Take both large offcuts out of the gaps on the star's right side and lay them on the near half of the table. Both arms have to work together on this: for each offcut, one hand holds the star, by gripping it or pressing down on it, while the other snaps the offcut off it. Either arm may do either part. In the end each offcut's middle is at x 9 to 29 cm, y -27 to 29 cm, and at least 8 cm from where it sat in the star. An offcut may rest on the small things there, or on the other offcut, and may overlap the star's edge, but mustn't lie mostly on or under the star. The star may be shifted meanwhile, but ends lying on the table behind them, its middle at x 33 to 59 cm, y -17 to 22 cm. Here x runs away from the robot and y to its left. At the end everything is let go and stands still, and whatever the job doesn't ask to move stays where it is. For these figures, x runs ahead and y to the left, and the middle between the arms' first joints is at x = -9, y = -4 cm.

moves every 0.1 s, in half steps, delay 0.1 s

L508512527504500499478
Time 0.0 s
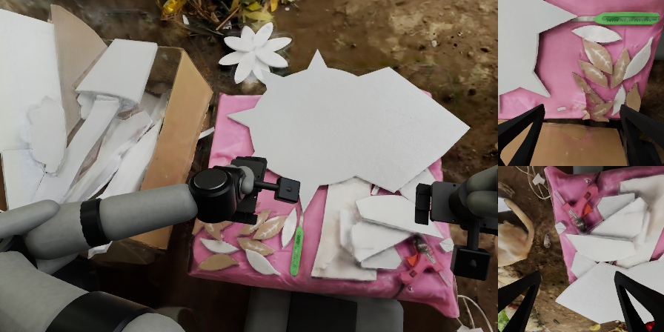C564 R557658285503600501402503522089e602594214 L465668304500600505480505402089e401583261

L513522554508500498478
L518530570510500498488
L523526575511502496479
L525528572511502496478
L521528571512502498489e527528531
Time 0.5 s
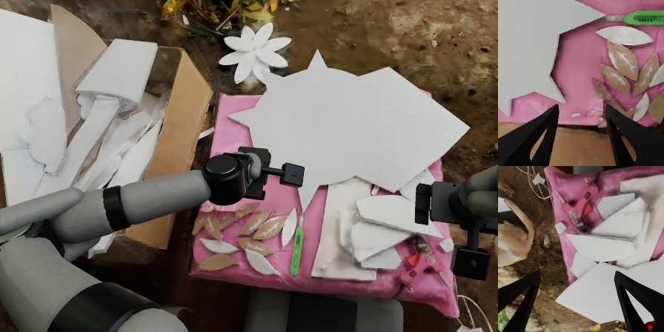C564 R557658285503600501402503522089e602594214 L468674315501600509481509402055e403589266

L523528571512502498479e529528531
L523526573511502496478
L524526569511502496488
L520530569510500498482
L521534565508500498481
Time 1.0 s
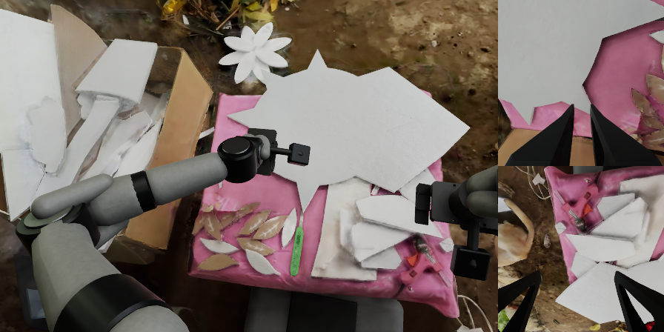C564 R557658285503600501402503522089e602594214 L472683333503598518481518404013e411598274

L523532561507502496494
L519536555505502497500
L515540554
L513534542504500499500
L512530530
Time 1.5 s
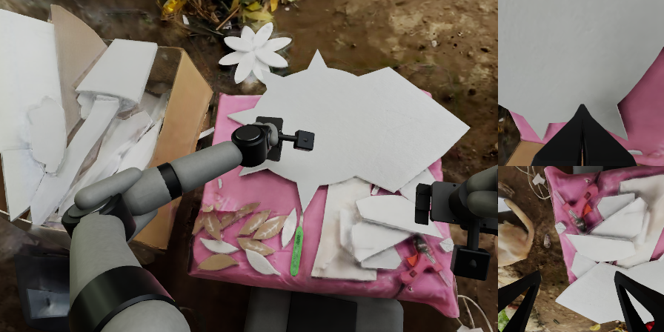C564 R557658285503600501402503522089e602594214 L475692347503598521481522404000e419607279

L509528525
L505526524
L505514515
L504510509
L500510510
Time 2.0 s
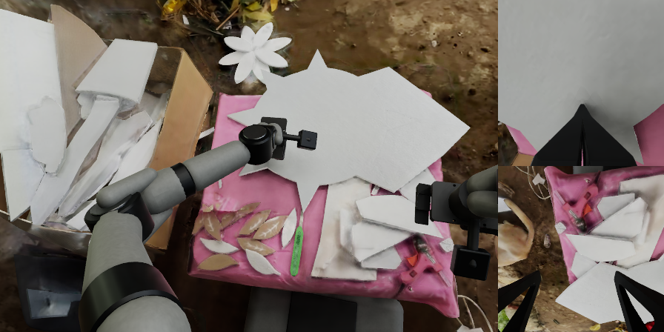C564 R557658285503600501402503522089e602594214 L477699350504598521481522404000e423612280

L498512509
L497508507
L499510504
L498514500
L498518498
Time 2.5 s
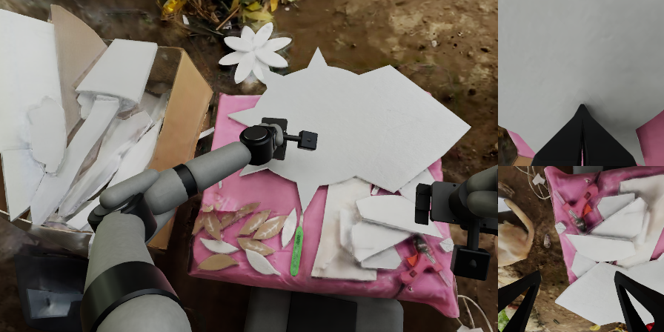C564 R557658285503600501402503522089e602594214 L477700350504597522481522404000e424613280

L495522495
L495520497
L495518497
L495516497
L495516497
L495516497
L495516495
L495516497
L495516497
L495516495
L495516495
L495516497
L495516497
L495516495
R498500500500502502500e500502500 L495516497
R491500504500506508500e500506502 L495516495
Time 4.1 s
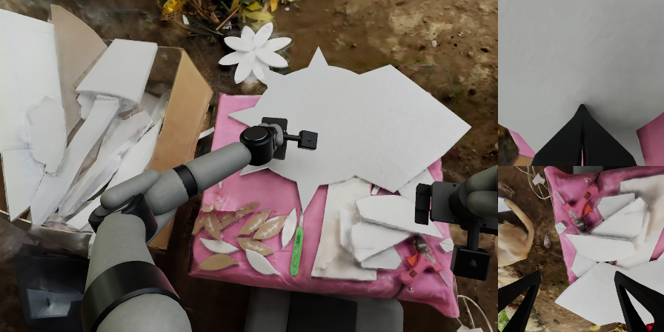C564 R557658285503600502403503522089e602595214 L478701351504597523481524405000e424614280

R480498512497512517500e499512504 L495516495
R467496517495520527500e499520506 L495516495
R456492525493526538500e497526507 L495516497
R450486535493530546500e498532509 L495516495
R452482544492538551500e496538509 L495516495
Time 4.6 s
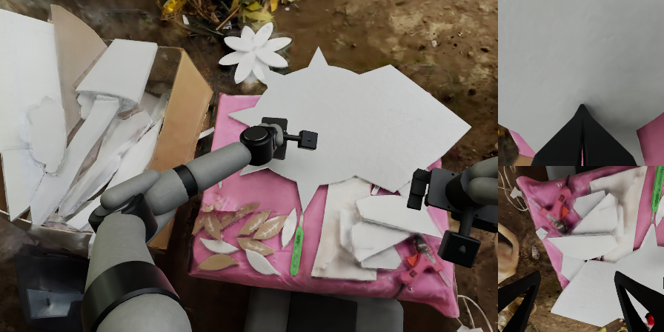C564 R552657288487599500407488534089e602597215 L478701351504597523481524405000e424614280

R450474555491544557500e496544509 L495516495
R457464568488548564500e492548510 L495516495
R467456578487552568500e490552512 L495516495
R481450588486556570500e488554511 L495516495
R499448596482558573500e486556511 L495516495
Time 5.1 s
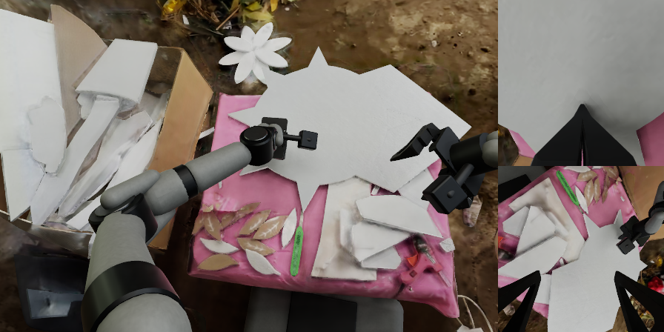C564 R540648305435576507450451571089e600609217 L478701351504597523481524405000e424614280

R523454602479562576500e482558510 L495516495
R544458603477564578500e479558508 L495516495
R565470601476564580500e477558509 L495516495
R587488597470564582500e473560508 L495516495
R602508588465562581500e471560508 L495516495
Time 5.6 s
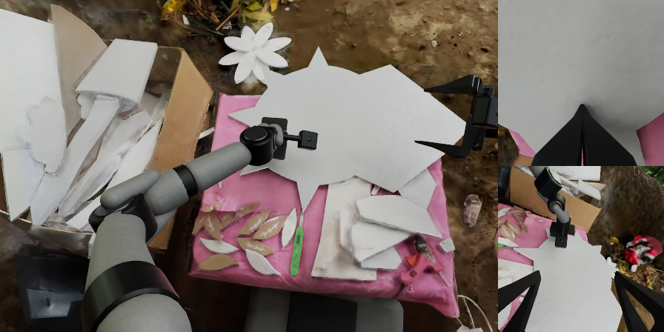C564 R550637331413526541530461587089e595622220 L478701351504597523481524405000e424614280

R609528576463560581500e469558506 L495516495
R612554561461558581500e466556505 L495516495
R611576545461554579500e464554505 L495516495
R604594530459548578500e462552504 L495516495
R591604516461542577500e462548506 L495516495
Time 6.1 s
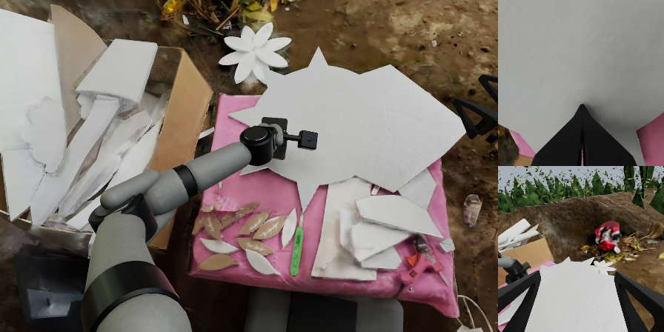C564 R578648347439492579574529560089e588635221 L478701351504597523481524405000e424614280

R574612503462538575500e462544504 L495516495
R557618490464532573500e462542502 L495516495
R542616483467528570500e464538501 L495516495
R528610478470524565500e464534503 L495516495
R513600475475518558500e466530503 L495516495
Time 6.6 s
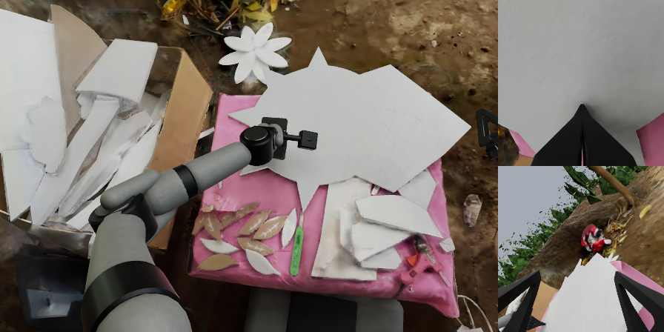C564 R594675346471492595549585522089e579645222 L478701351504597523481524405000e424614280

R507586474478516553500e470526502 L495516495
R499576476481514549500e474522501 L495516495
R496562478486510540500e476518501 L495516495
R494550481490508531500e480514502 L495516495
R497536486492506522500e486510501 L495516495
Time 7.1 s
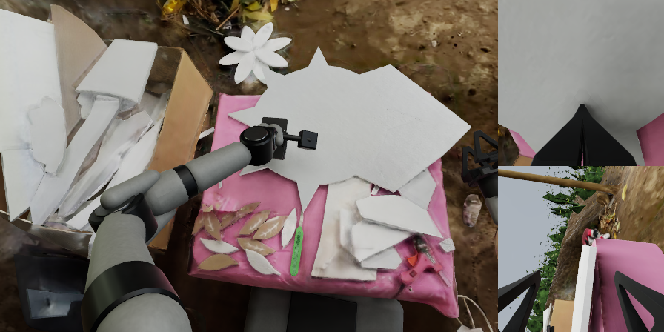C564 R594694341484498599511599504089e573651223 L478701351504597523481524405000e424614280

R496522493495504513500e492506500 L495516495
R501510496497502507500e496504499 L495516495
R502504498 L495516495
R502504498 L495516495
R502502500 L495516495
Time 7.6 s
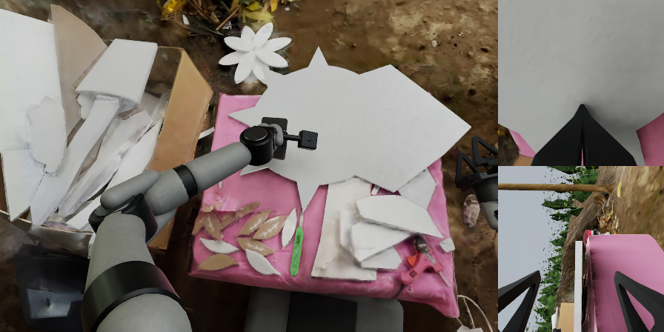C564 R593698339486500599503600501089e571652223 L478701351504597524481524405000e424614280

L495516495
L495516495
L495516495
L495516495
L495516495
L495516495
L495516495
L495516495
L495516495
L495516495
R496500509500500500495 L495516495
R490500520500500500495 L495516495
R484502524500500500490 L495516495
R482492530502500500490 L495516495
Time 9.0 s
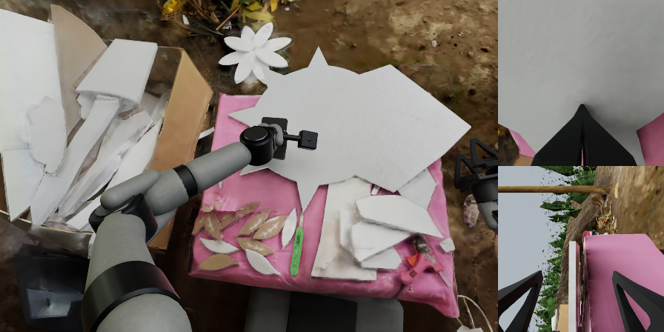C564 R593700340487501599501600499083e570652225 L478701351504597524481524405000e424614280

R482496530502500498490 L495516495
R483502526500498498490 L495516495
R481500526500498500490 L495516495
R481494528502500500490 L495516495
R481494526502498500490 L495516495
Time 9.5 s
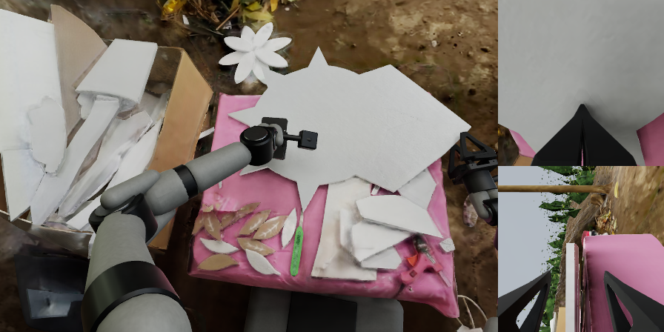C564 R590700346487502599502600499062e569651230 L478701351504597524481524405000e424614280

R484498520502498500490 L495516495
R489496517502498500490 L495516495
R490494510502498500490 L495516495
R491494506502498500490 L495516495
R492496502502500500490 L495516495
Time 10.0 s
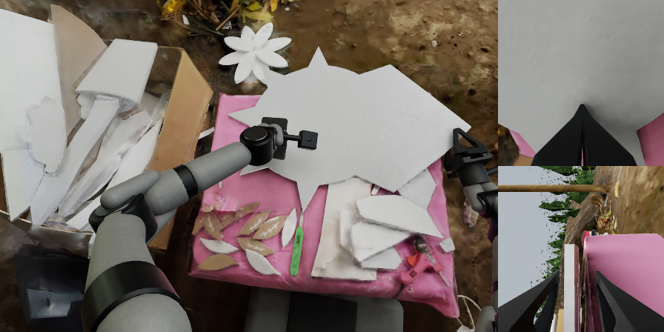C564 R588700350487502599501600498041e568650234 L478701351504597524481524405000e424614280

R495496503502500498490 L495516495
R495494503504498497490 L495516495
R496498501502498500490 L495516495
R496502501500500500490 L495516495
R498500500500500500490 L495516495
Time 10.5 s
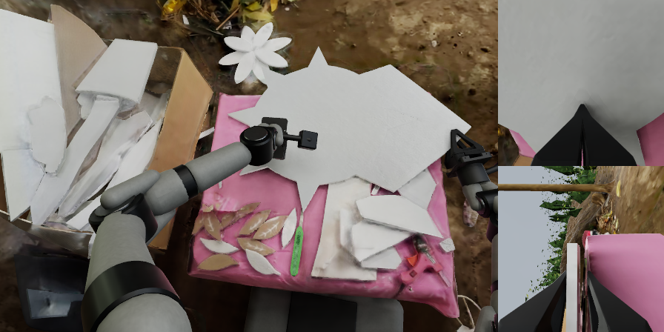C564 R588699350487501599502600499021e568650234 L478701351504597524481524405000e424614280

R498498500500500500491 L495516495
R498498500502500500492 L495516495
R500500500500500500494 L495516495
R500500500500500500495 L495516495
R500500500500500500495 L495516495
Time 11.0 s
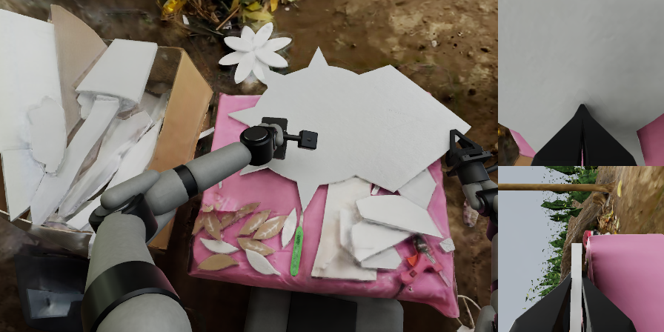C564 R588698350487500599502600500009e568650234 L478701351504597524481524405000e424614280

R500500500500500500495 L495516495
R502490498500500498505 L495516495
R504480497501500496500 L495516495
R504470497 L494516493
R507468494500500502500 L494518493
R505476497 L494518493
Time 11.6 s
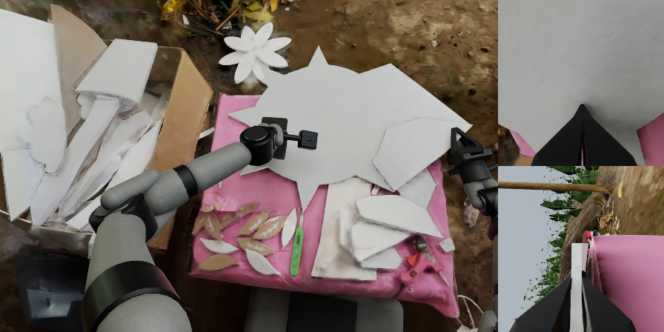C564 R587695350486500599504600501009e568651231 L478701351505597524481524405000e424614280

R511482494499500504500 L494516493
R514478491497500507500 L494516493
R516472491 L494516493
R513484495 L494516493
R507498496 L494516493
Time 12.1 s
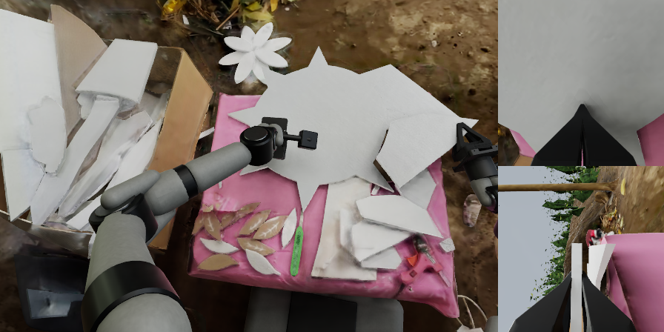C564 R588689350486499599500600501009e569652228 L478701351505597524481524405000e424614280

R505502495 L494516493
R505502495 L494516493
R507502496 L494516493
R508498498 L494516493
R506496499 L494516493
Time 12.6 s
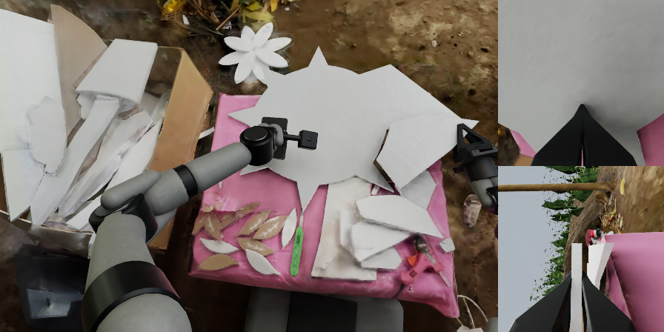C564 R588689349486500599500600500009e569652227 L478701351505597524481524405000e424614280

L494516493
L494516493
L494516493
L494516493
L494516493
L494516493
L494516493
L494516493
R494500493500496500500e499502496 L494516493
R482500473504486499500e502506481 L494516493
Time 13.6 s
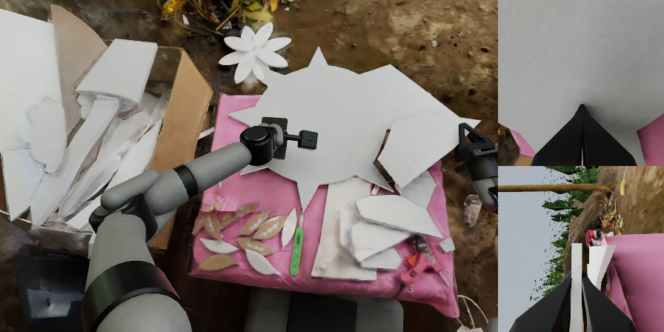C564 R589689349486500599500600500009e569652227 L478701351505597524481524405000e424614280

R466502446505474497500e505508464 L494516493
R451508418504464497500e506510448 L494516493
R442512397502456498500e506510442 L494516493
R440514388500454498500e506508442 L494516493
R447516388496460501500e505504444 L494518493
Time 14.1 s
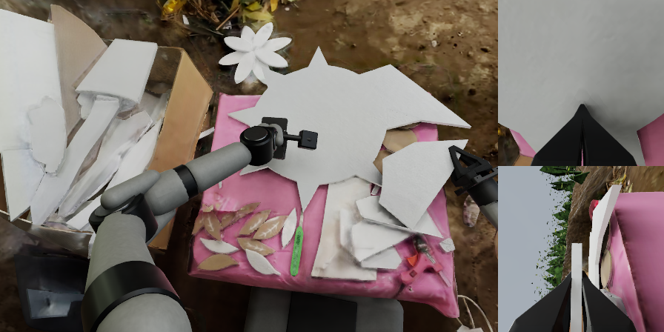C564 R579688334461497592501600503009e571654218 L478701351505597524481524405000e424614280

R457514407494468501500e503502454 L494516493
R473510438494478501500e502500471 L494516493
R491504475498492500500e502500489 L494516493
R497498496 L494516493
R498496502 L494516493
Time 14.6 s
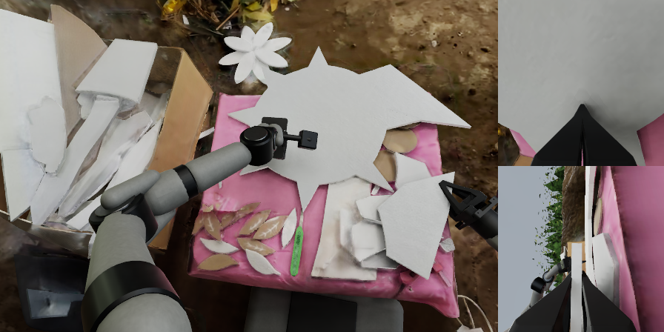C564 R570691314440501580499600498009e571655208 L478701351505597524481524405000e424614280

L494516493
L494516493
L494516493
L494516493
L494516493
L494516493
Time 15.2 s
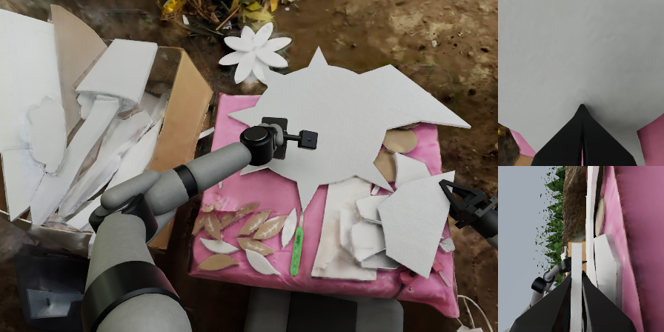C564 R571691315440500580499600499009e571655209 L478701351505597524481524405000e424614280

L494516493
L494516493
L494516493
L494516493
L494516493
R500510500 L494516493
R500518500 L494516493
R498516498498498500521 L494516493
R498506500498498500521 L494518493
R500498502500500500514 L494516493
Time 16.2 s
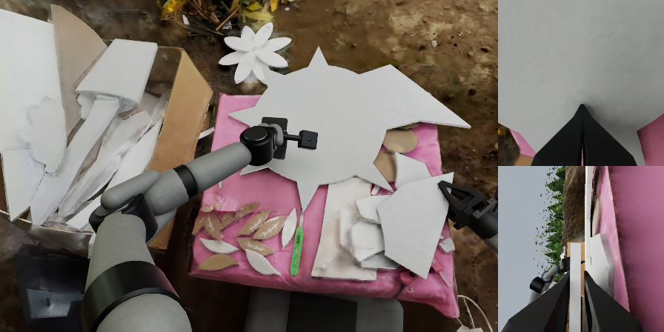C564 R571693315441500580499600500022e572654209 L478701351505597524481524405000e424614280

L494516493
L494516493
L494516493
L494516493
R506502499 L494516493
R514500497 L494516493
R520502496 L494516493
R518500498 L494518493
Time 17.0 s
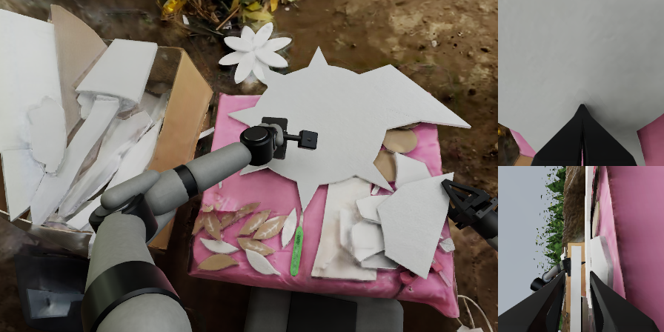C564 R572693315441500581499600500029e572654209 L478701351505597524481524405000e424614280

R514498497 L494516493
R509500496 L494516493
R509502496 L494516493
R508502498 L494516493
R508500498 L494516493
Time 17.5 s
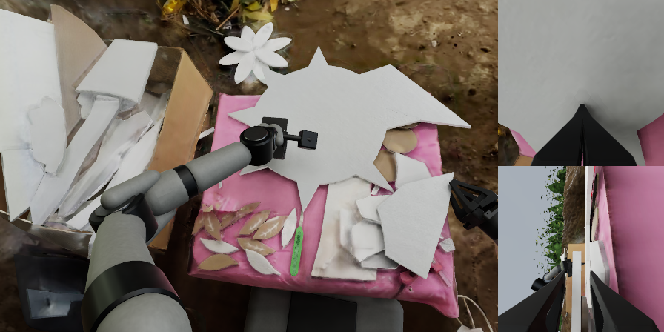C564 R576693314441500581500600500029e574652211 L478701351505597524481524405000e424614280

R508498498 L494516493
R509500496 L494516493
R509500496 L494516493
R507502496 L494516493
R508500498 L494516493
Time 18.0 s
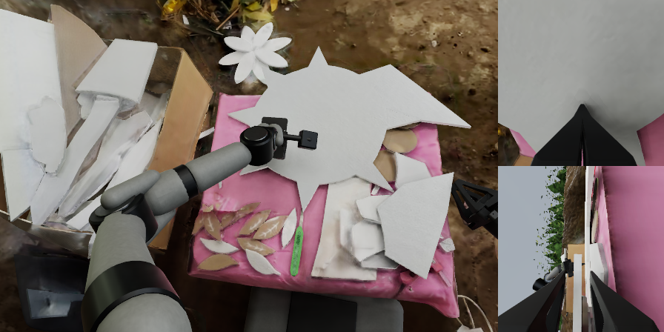C564 R578693314441500581500600500029e576651212 L478701351505597524481524405000e424614280

R508500498 L494516493
R510500498 L494516493
R509500496 L494516493
R505502497 L494516493
L494516493
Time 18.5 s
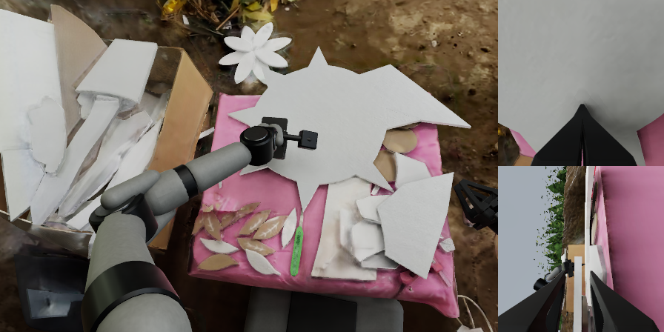C564 R581693314441500581500600500029e577650213 L478701351505597524481524405000e424614280

L494516493
L494516493
L494516493
L494516493
L494516493
L494516493
L494516493
L494516493
L494518493
L494516493
L494516493
L494516493
R504500511502504500500e497502507 L494516493
R515504542505516495500e486510519 L494516493
R527508582509534492500e466522535 L494516493
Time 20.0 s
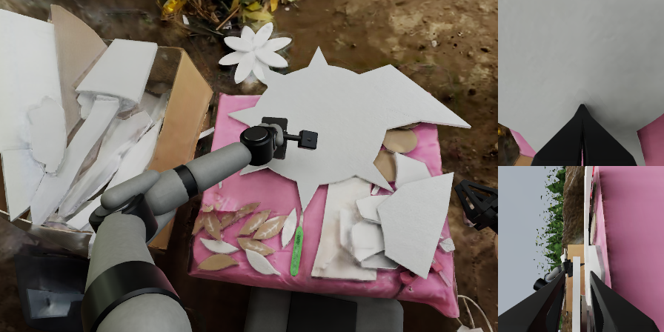C564 R582694315442500582500600500029e577650214 L478701351505597524481525405000e424614280

R533510612511548494500e449530551 L494516493
R541508620508558498500e439528561 L494516493
R544506616502560502500e437522564 L494516493
R536506599499556506500e439514563 L494516493
R525508574498544511500e450508553 L494516493
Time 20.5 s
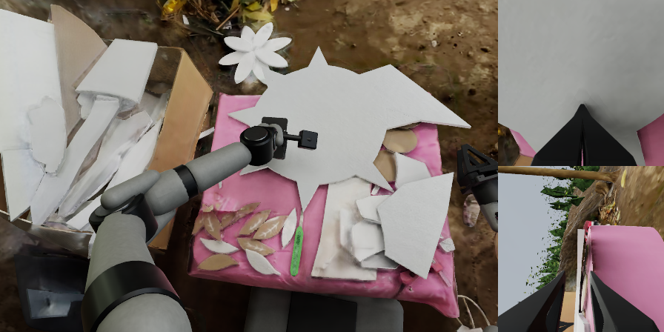C564 R591698340481499598507600502029e566655226 L478701351505597524481525405000e424614280

R515506544498528511500e466504535 L494516493
R510502518497514505500e485502515 L494516493
R509498504498506502500 L494516493
R510498498 L494516493
R508498498 L494516493
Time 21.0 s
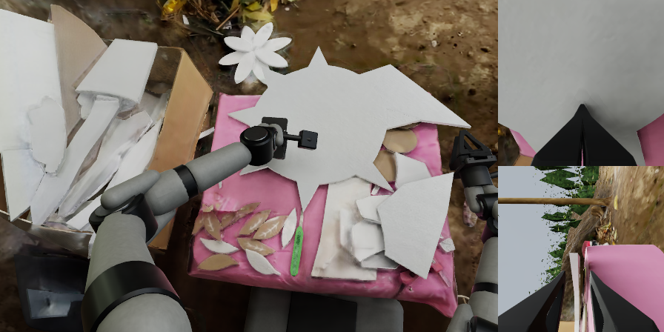C564 R592699348497501600502600500029e560655233 L478701351505597524481525405000e424614280

R508498500 L494516493
R508498500 L494516493
R506500499 L494516493
L494516493
L494516493
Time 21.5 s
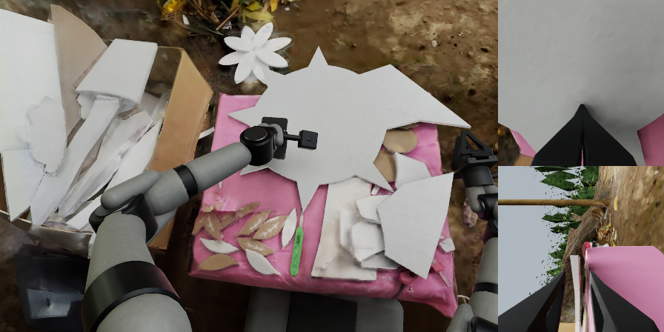C564 R593699348498501600502600500029e560655233 L478701351505597524481525405000e424614280

L494516493
L494516493
L494516493
L494516493
L494516493
R496500511 L494518493
R493498524 L494516493
R489494527 L494516493
R482492530 L494516493
R480496531 L494516493
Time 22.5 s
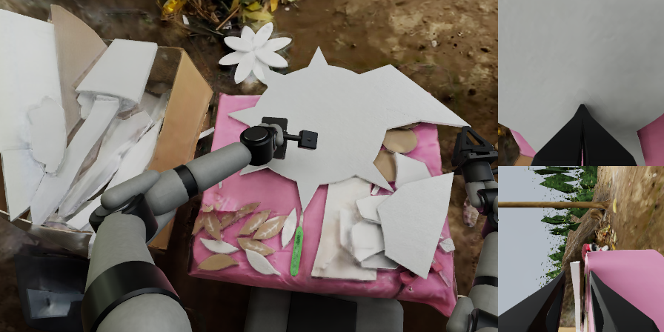C564 R594699351499501600502600499029e560654235 L478701351505597524481525405000e424614280

R481498528 L494516493
R482492530 L494516493
R482492532 L494516493
R481492528 L494516493
R482494522 L494516493
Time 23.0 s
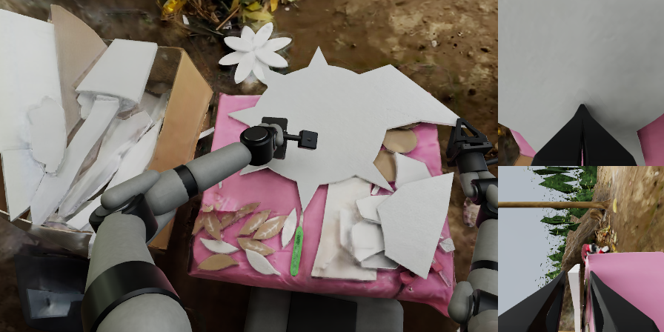C564 R592699357500502600502600498029e561649243 L478701351505597524481525405000e424614280

R487496517 L494516493
R486498511502498500495 L494518493
R487496509502498500495 L494516493
R489498504502498500490 L494516493
R489496504502498498490 L494516493
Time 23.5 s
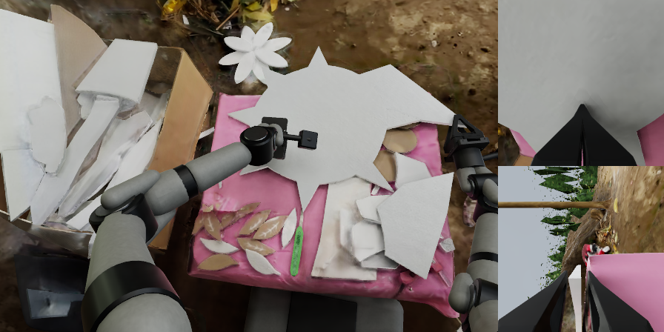C564 R592698360500501600501600499024e561647246 L478701351505597524481525405000e424614280

R489498504502498498490 L494516493
R489498504502496500492 L494516493
R490500502500498500494 L494516493
R494500501500498500495 L494516493
R494498501500498500495 L494518491
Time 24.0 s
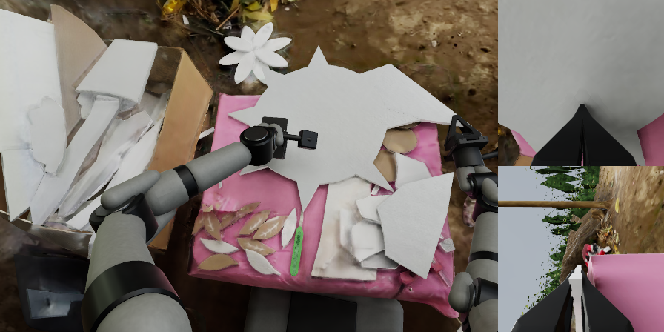C564 R591697360500500600502600500006e561647246 L478700352505597524481525405000e424614280

R494504499498498500495 L494518491
R496502499500498500495 L494518491
R496498501500498500495 L494516491
R498492498500498500505 L494516491
R500482498500498498500 L494518491
R500474500 L494516491
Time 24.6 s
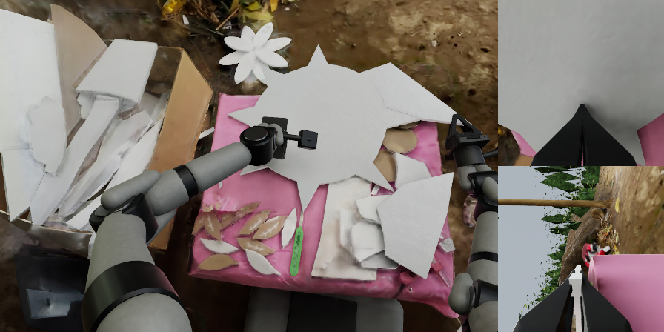C564 R591696360499501600504600499006e561647245 L478700352505597524481525405000e424614280

R504470499 L494516491
R508472498501502506500 L494518491
R520474496500506510500 L494518491
R521482494500506508500 L494516491
R521480494500504508500 L494516491
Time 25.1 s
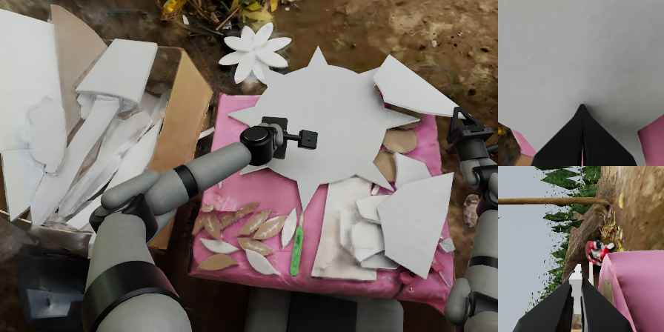C564 R590689361497500600500600500006e559651242 L478701352505597525481525405000e424614280

R519476494498504513500 L494516491
R523478493500506510500 L494516491
R518488496501504506500 L494516491
R515502495 L494516491
R517502494 L494516491
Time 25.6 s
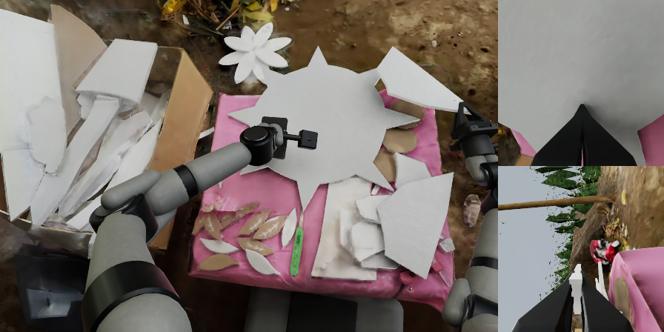C564 R590684361496499600493600501006e559652241 L478701352505597525481525405000e424614280

R519502494498506500500 L494516491
R520500496 L494516491
R520500496 L494516491
R512500498 L494516491
R508500498 L494516491
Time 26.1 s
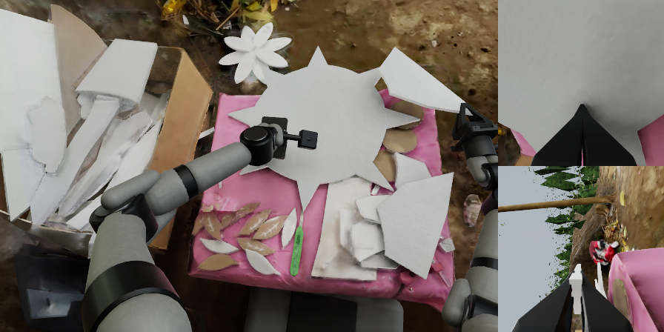C564 R591685361497500600493600500006e559652241 L478701352505597525481525405000e424614280

R506500499 L494516491
L494516491
L494516491
L494516491
L494516491
R500502492502498500500e499504494 L494516491
R498504470504494499500e498514478 L494516491
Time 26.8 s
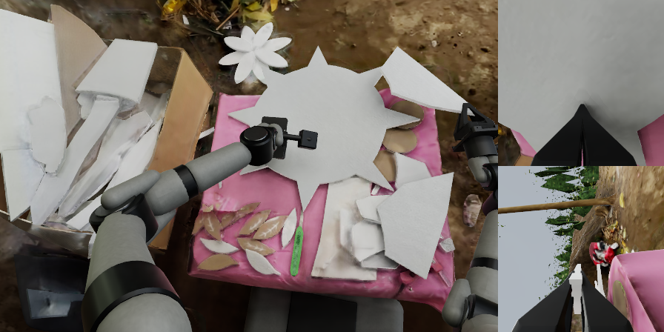C564 R592685360498500600493600500006e559652241 L478701352505597525481525405000e424614280

R494508440508488498500e495528454 L494516491
R488514409510482498500e492536430 L494516491
R485522376507478494500e488540411 L494516491
R474522354507474493500e483540397 L494516491
R459520341502468491500e480534390 L494516491
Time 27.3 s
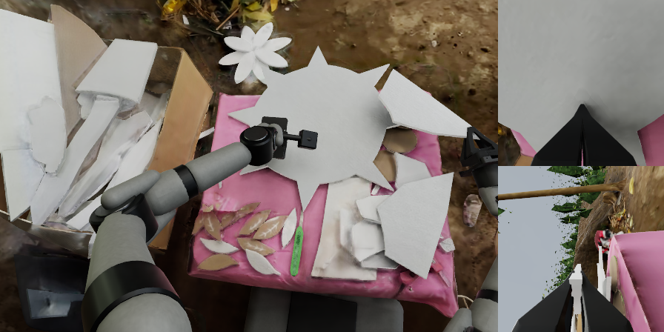C564 R590685341485492599494600507006e556659226 L478701352505597525481525405000e424614280

R446520333498466492500e479524386 L494516491
R438516335494464493500e477516388 L494516491
R430516347491464494500e477506398 L494516491
R436512368489470494500e479500415 L494516491
R447506399491476496500e484496434 L494516491
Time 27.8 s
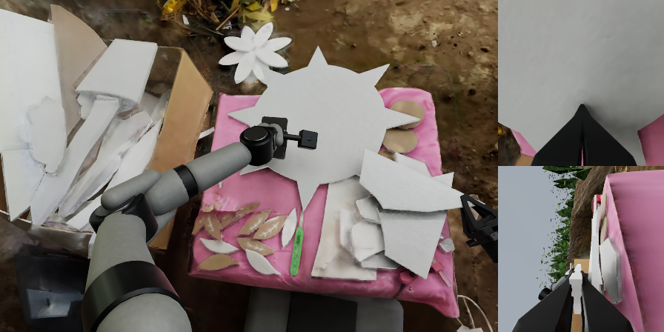C564 R577687301458496590498600504006e550664201 L478701352505597525481525405000e424614280

R465504438494484499500e492496461 L494516491
R484504473496492501500e499498484 L494516491
R495498495 L494516491
L494516491
L494516491
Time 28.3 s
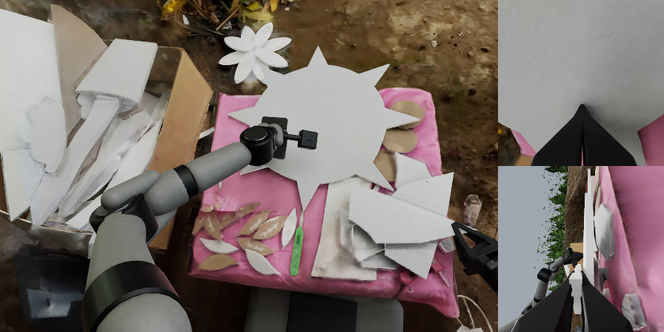C564 R571689290450500587499600499006e548664193 L478701352505597525481525405000e424614280

L494516491
L494516491
L494516491
L494516491
L494516491
L494516491
L494516491
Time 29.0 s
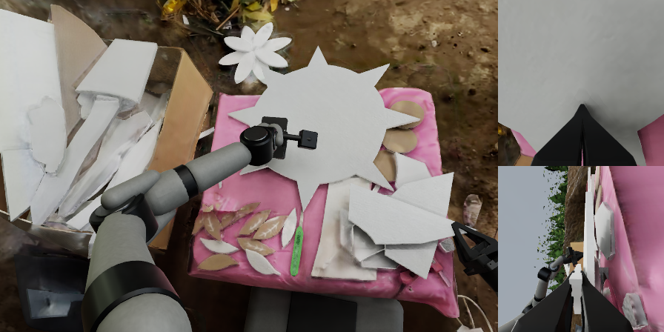C564 R571688290450500586499600499006e548664192 L478701352505597525481525405000e424614280

L494516491
L494516491
L494516491
R500508500 L494516491
R500518500 L494516491
R500516500500500500524e519492484 L494516491
R500512498498500500524e514494487 L494516491
R502504498500500500516 L494516491
R500508498 L494516491
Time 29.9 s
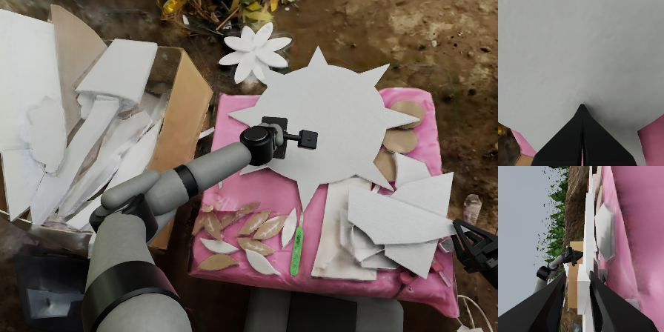C564 R571689291448499586500600501028e551663191 L478701352505597525481525405000e424614280

R500506498 L494516491
R498508498 L494516491
R500506498 L494516491
R507504493 L494506493
R515502485 L495496495
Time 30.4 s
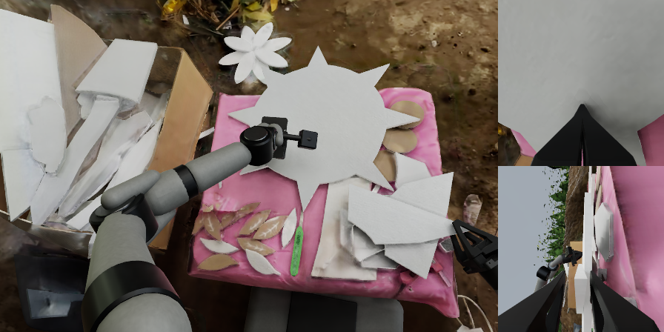C564 R571689291449499586500600501029e551663191 L478701352505597525481525405000e424614280

R519500482 L495488497
R521500481e528484476 L500480498
R519500484e529482474 L502478500
R513500485 L499474506
R508500490 L497478507
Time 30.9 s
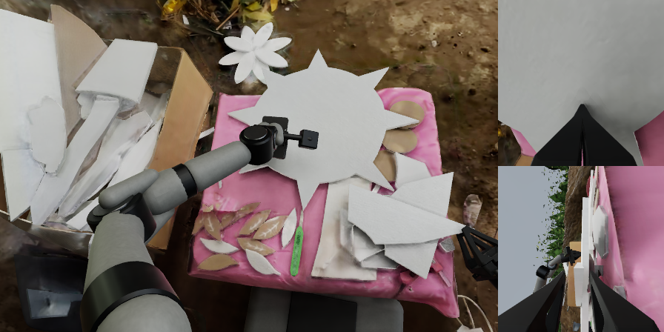C564 R575690287449500586500600500029e556660187 L478699351505597523481524405000e423613280

R509496492 L497478505
R511496492 L498478500
R512498489e517488484 L498478500
R514498489e519486484 L498480500
R510498490 L496482501
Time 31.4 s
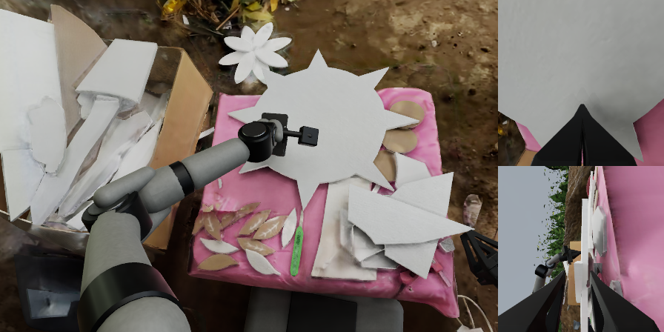C564 R577690285449500586500600500029e558658185 L478696351505597524481524405000e422611280

R505498493 L498482500
R507496494 L498480500
R509496492 L498480500
R511498492 L498480500
R513498491 L496482501
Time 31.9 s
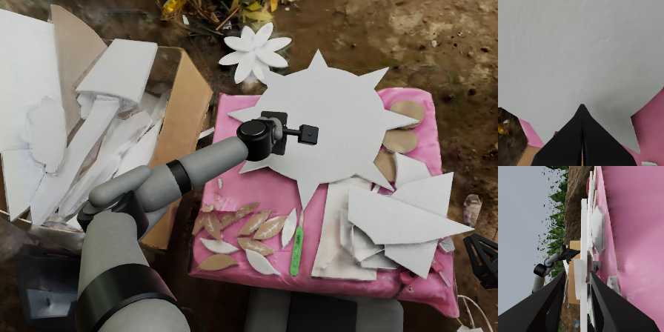C564 R578690283449500586499600500029e560657183 L478693351505597524481524405000e422609280

R513496491 L498482498
R513496491e514490489 L498482498
R511498492e514488489 L498482500
R507498494 L496484501
L496486501
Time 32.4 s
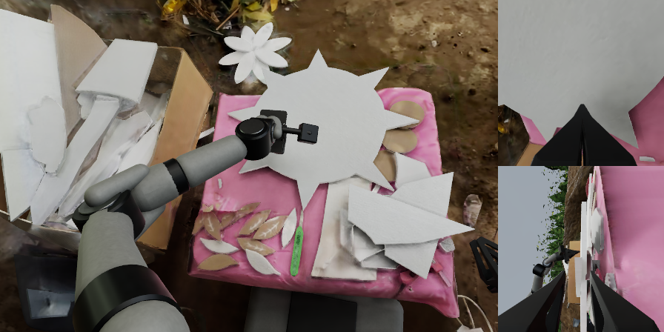C564 R580690281449500586500600500029e562655182 L478691351505597524481524405000e421608280

L498490500
L498492500
L500492500
L500492500
L500494502
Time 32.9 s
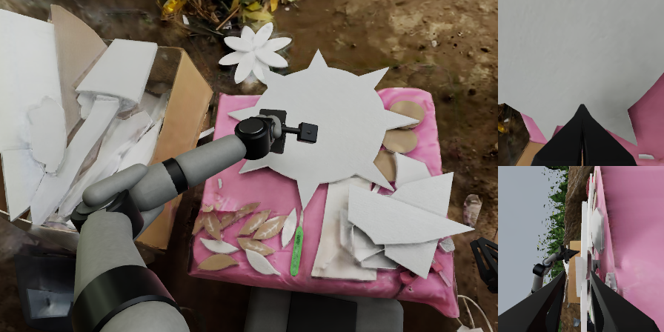C564 R580690281449500586500600500029e562655182 L478690351505597523481524405000e421608280

L498496502
hold
hold
hold
hold
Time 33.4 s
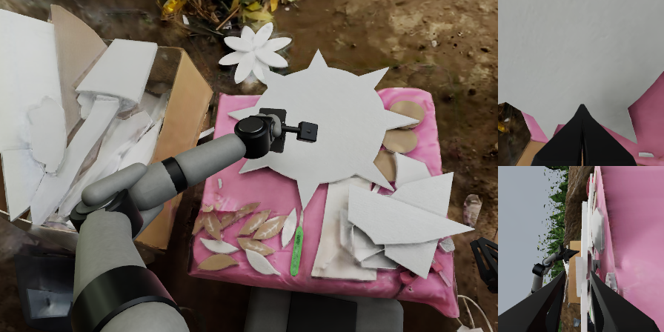C564 R580690281449500586500600500029e562655182 L478690351505597523481524405000e421607280

hold
hold
hold
hold
hold
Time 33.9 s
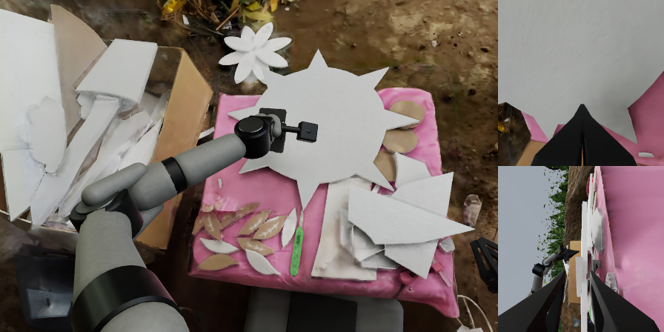C564 R580690281449500586500600500029e562655182 L478690351505597523481524405000e421607280

hold
hold
hold
hold
hold
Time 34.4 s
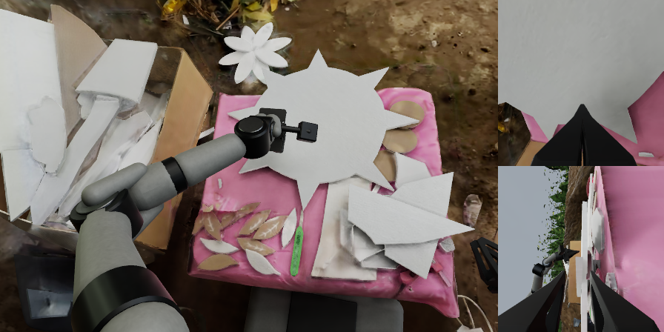C564 R580690281449500586500600500029e562655182 L478690351505597523481524405000e421607280

done
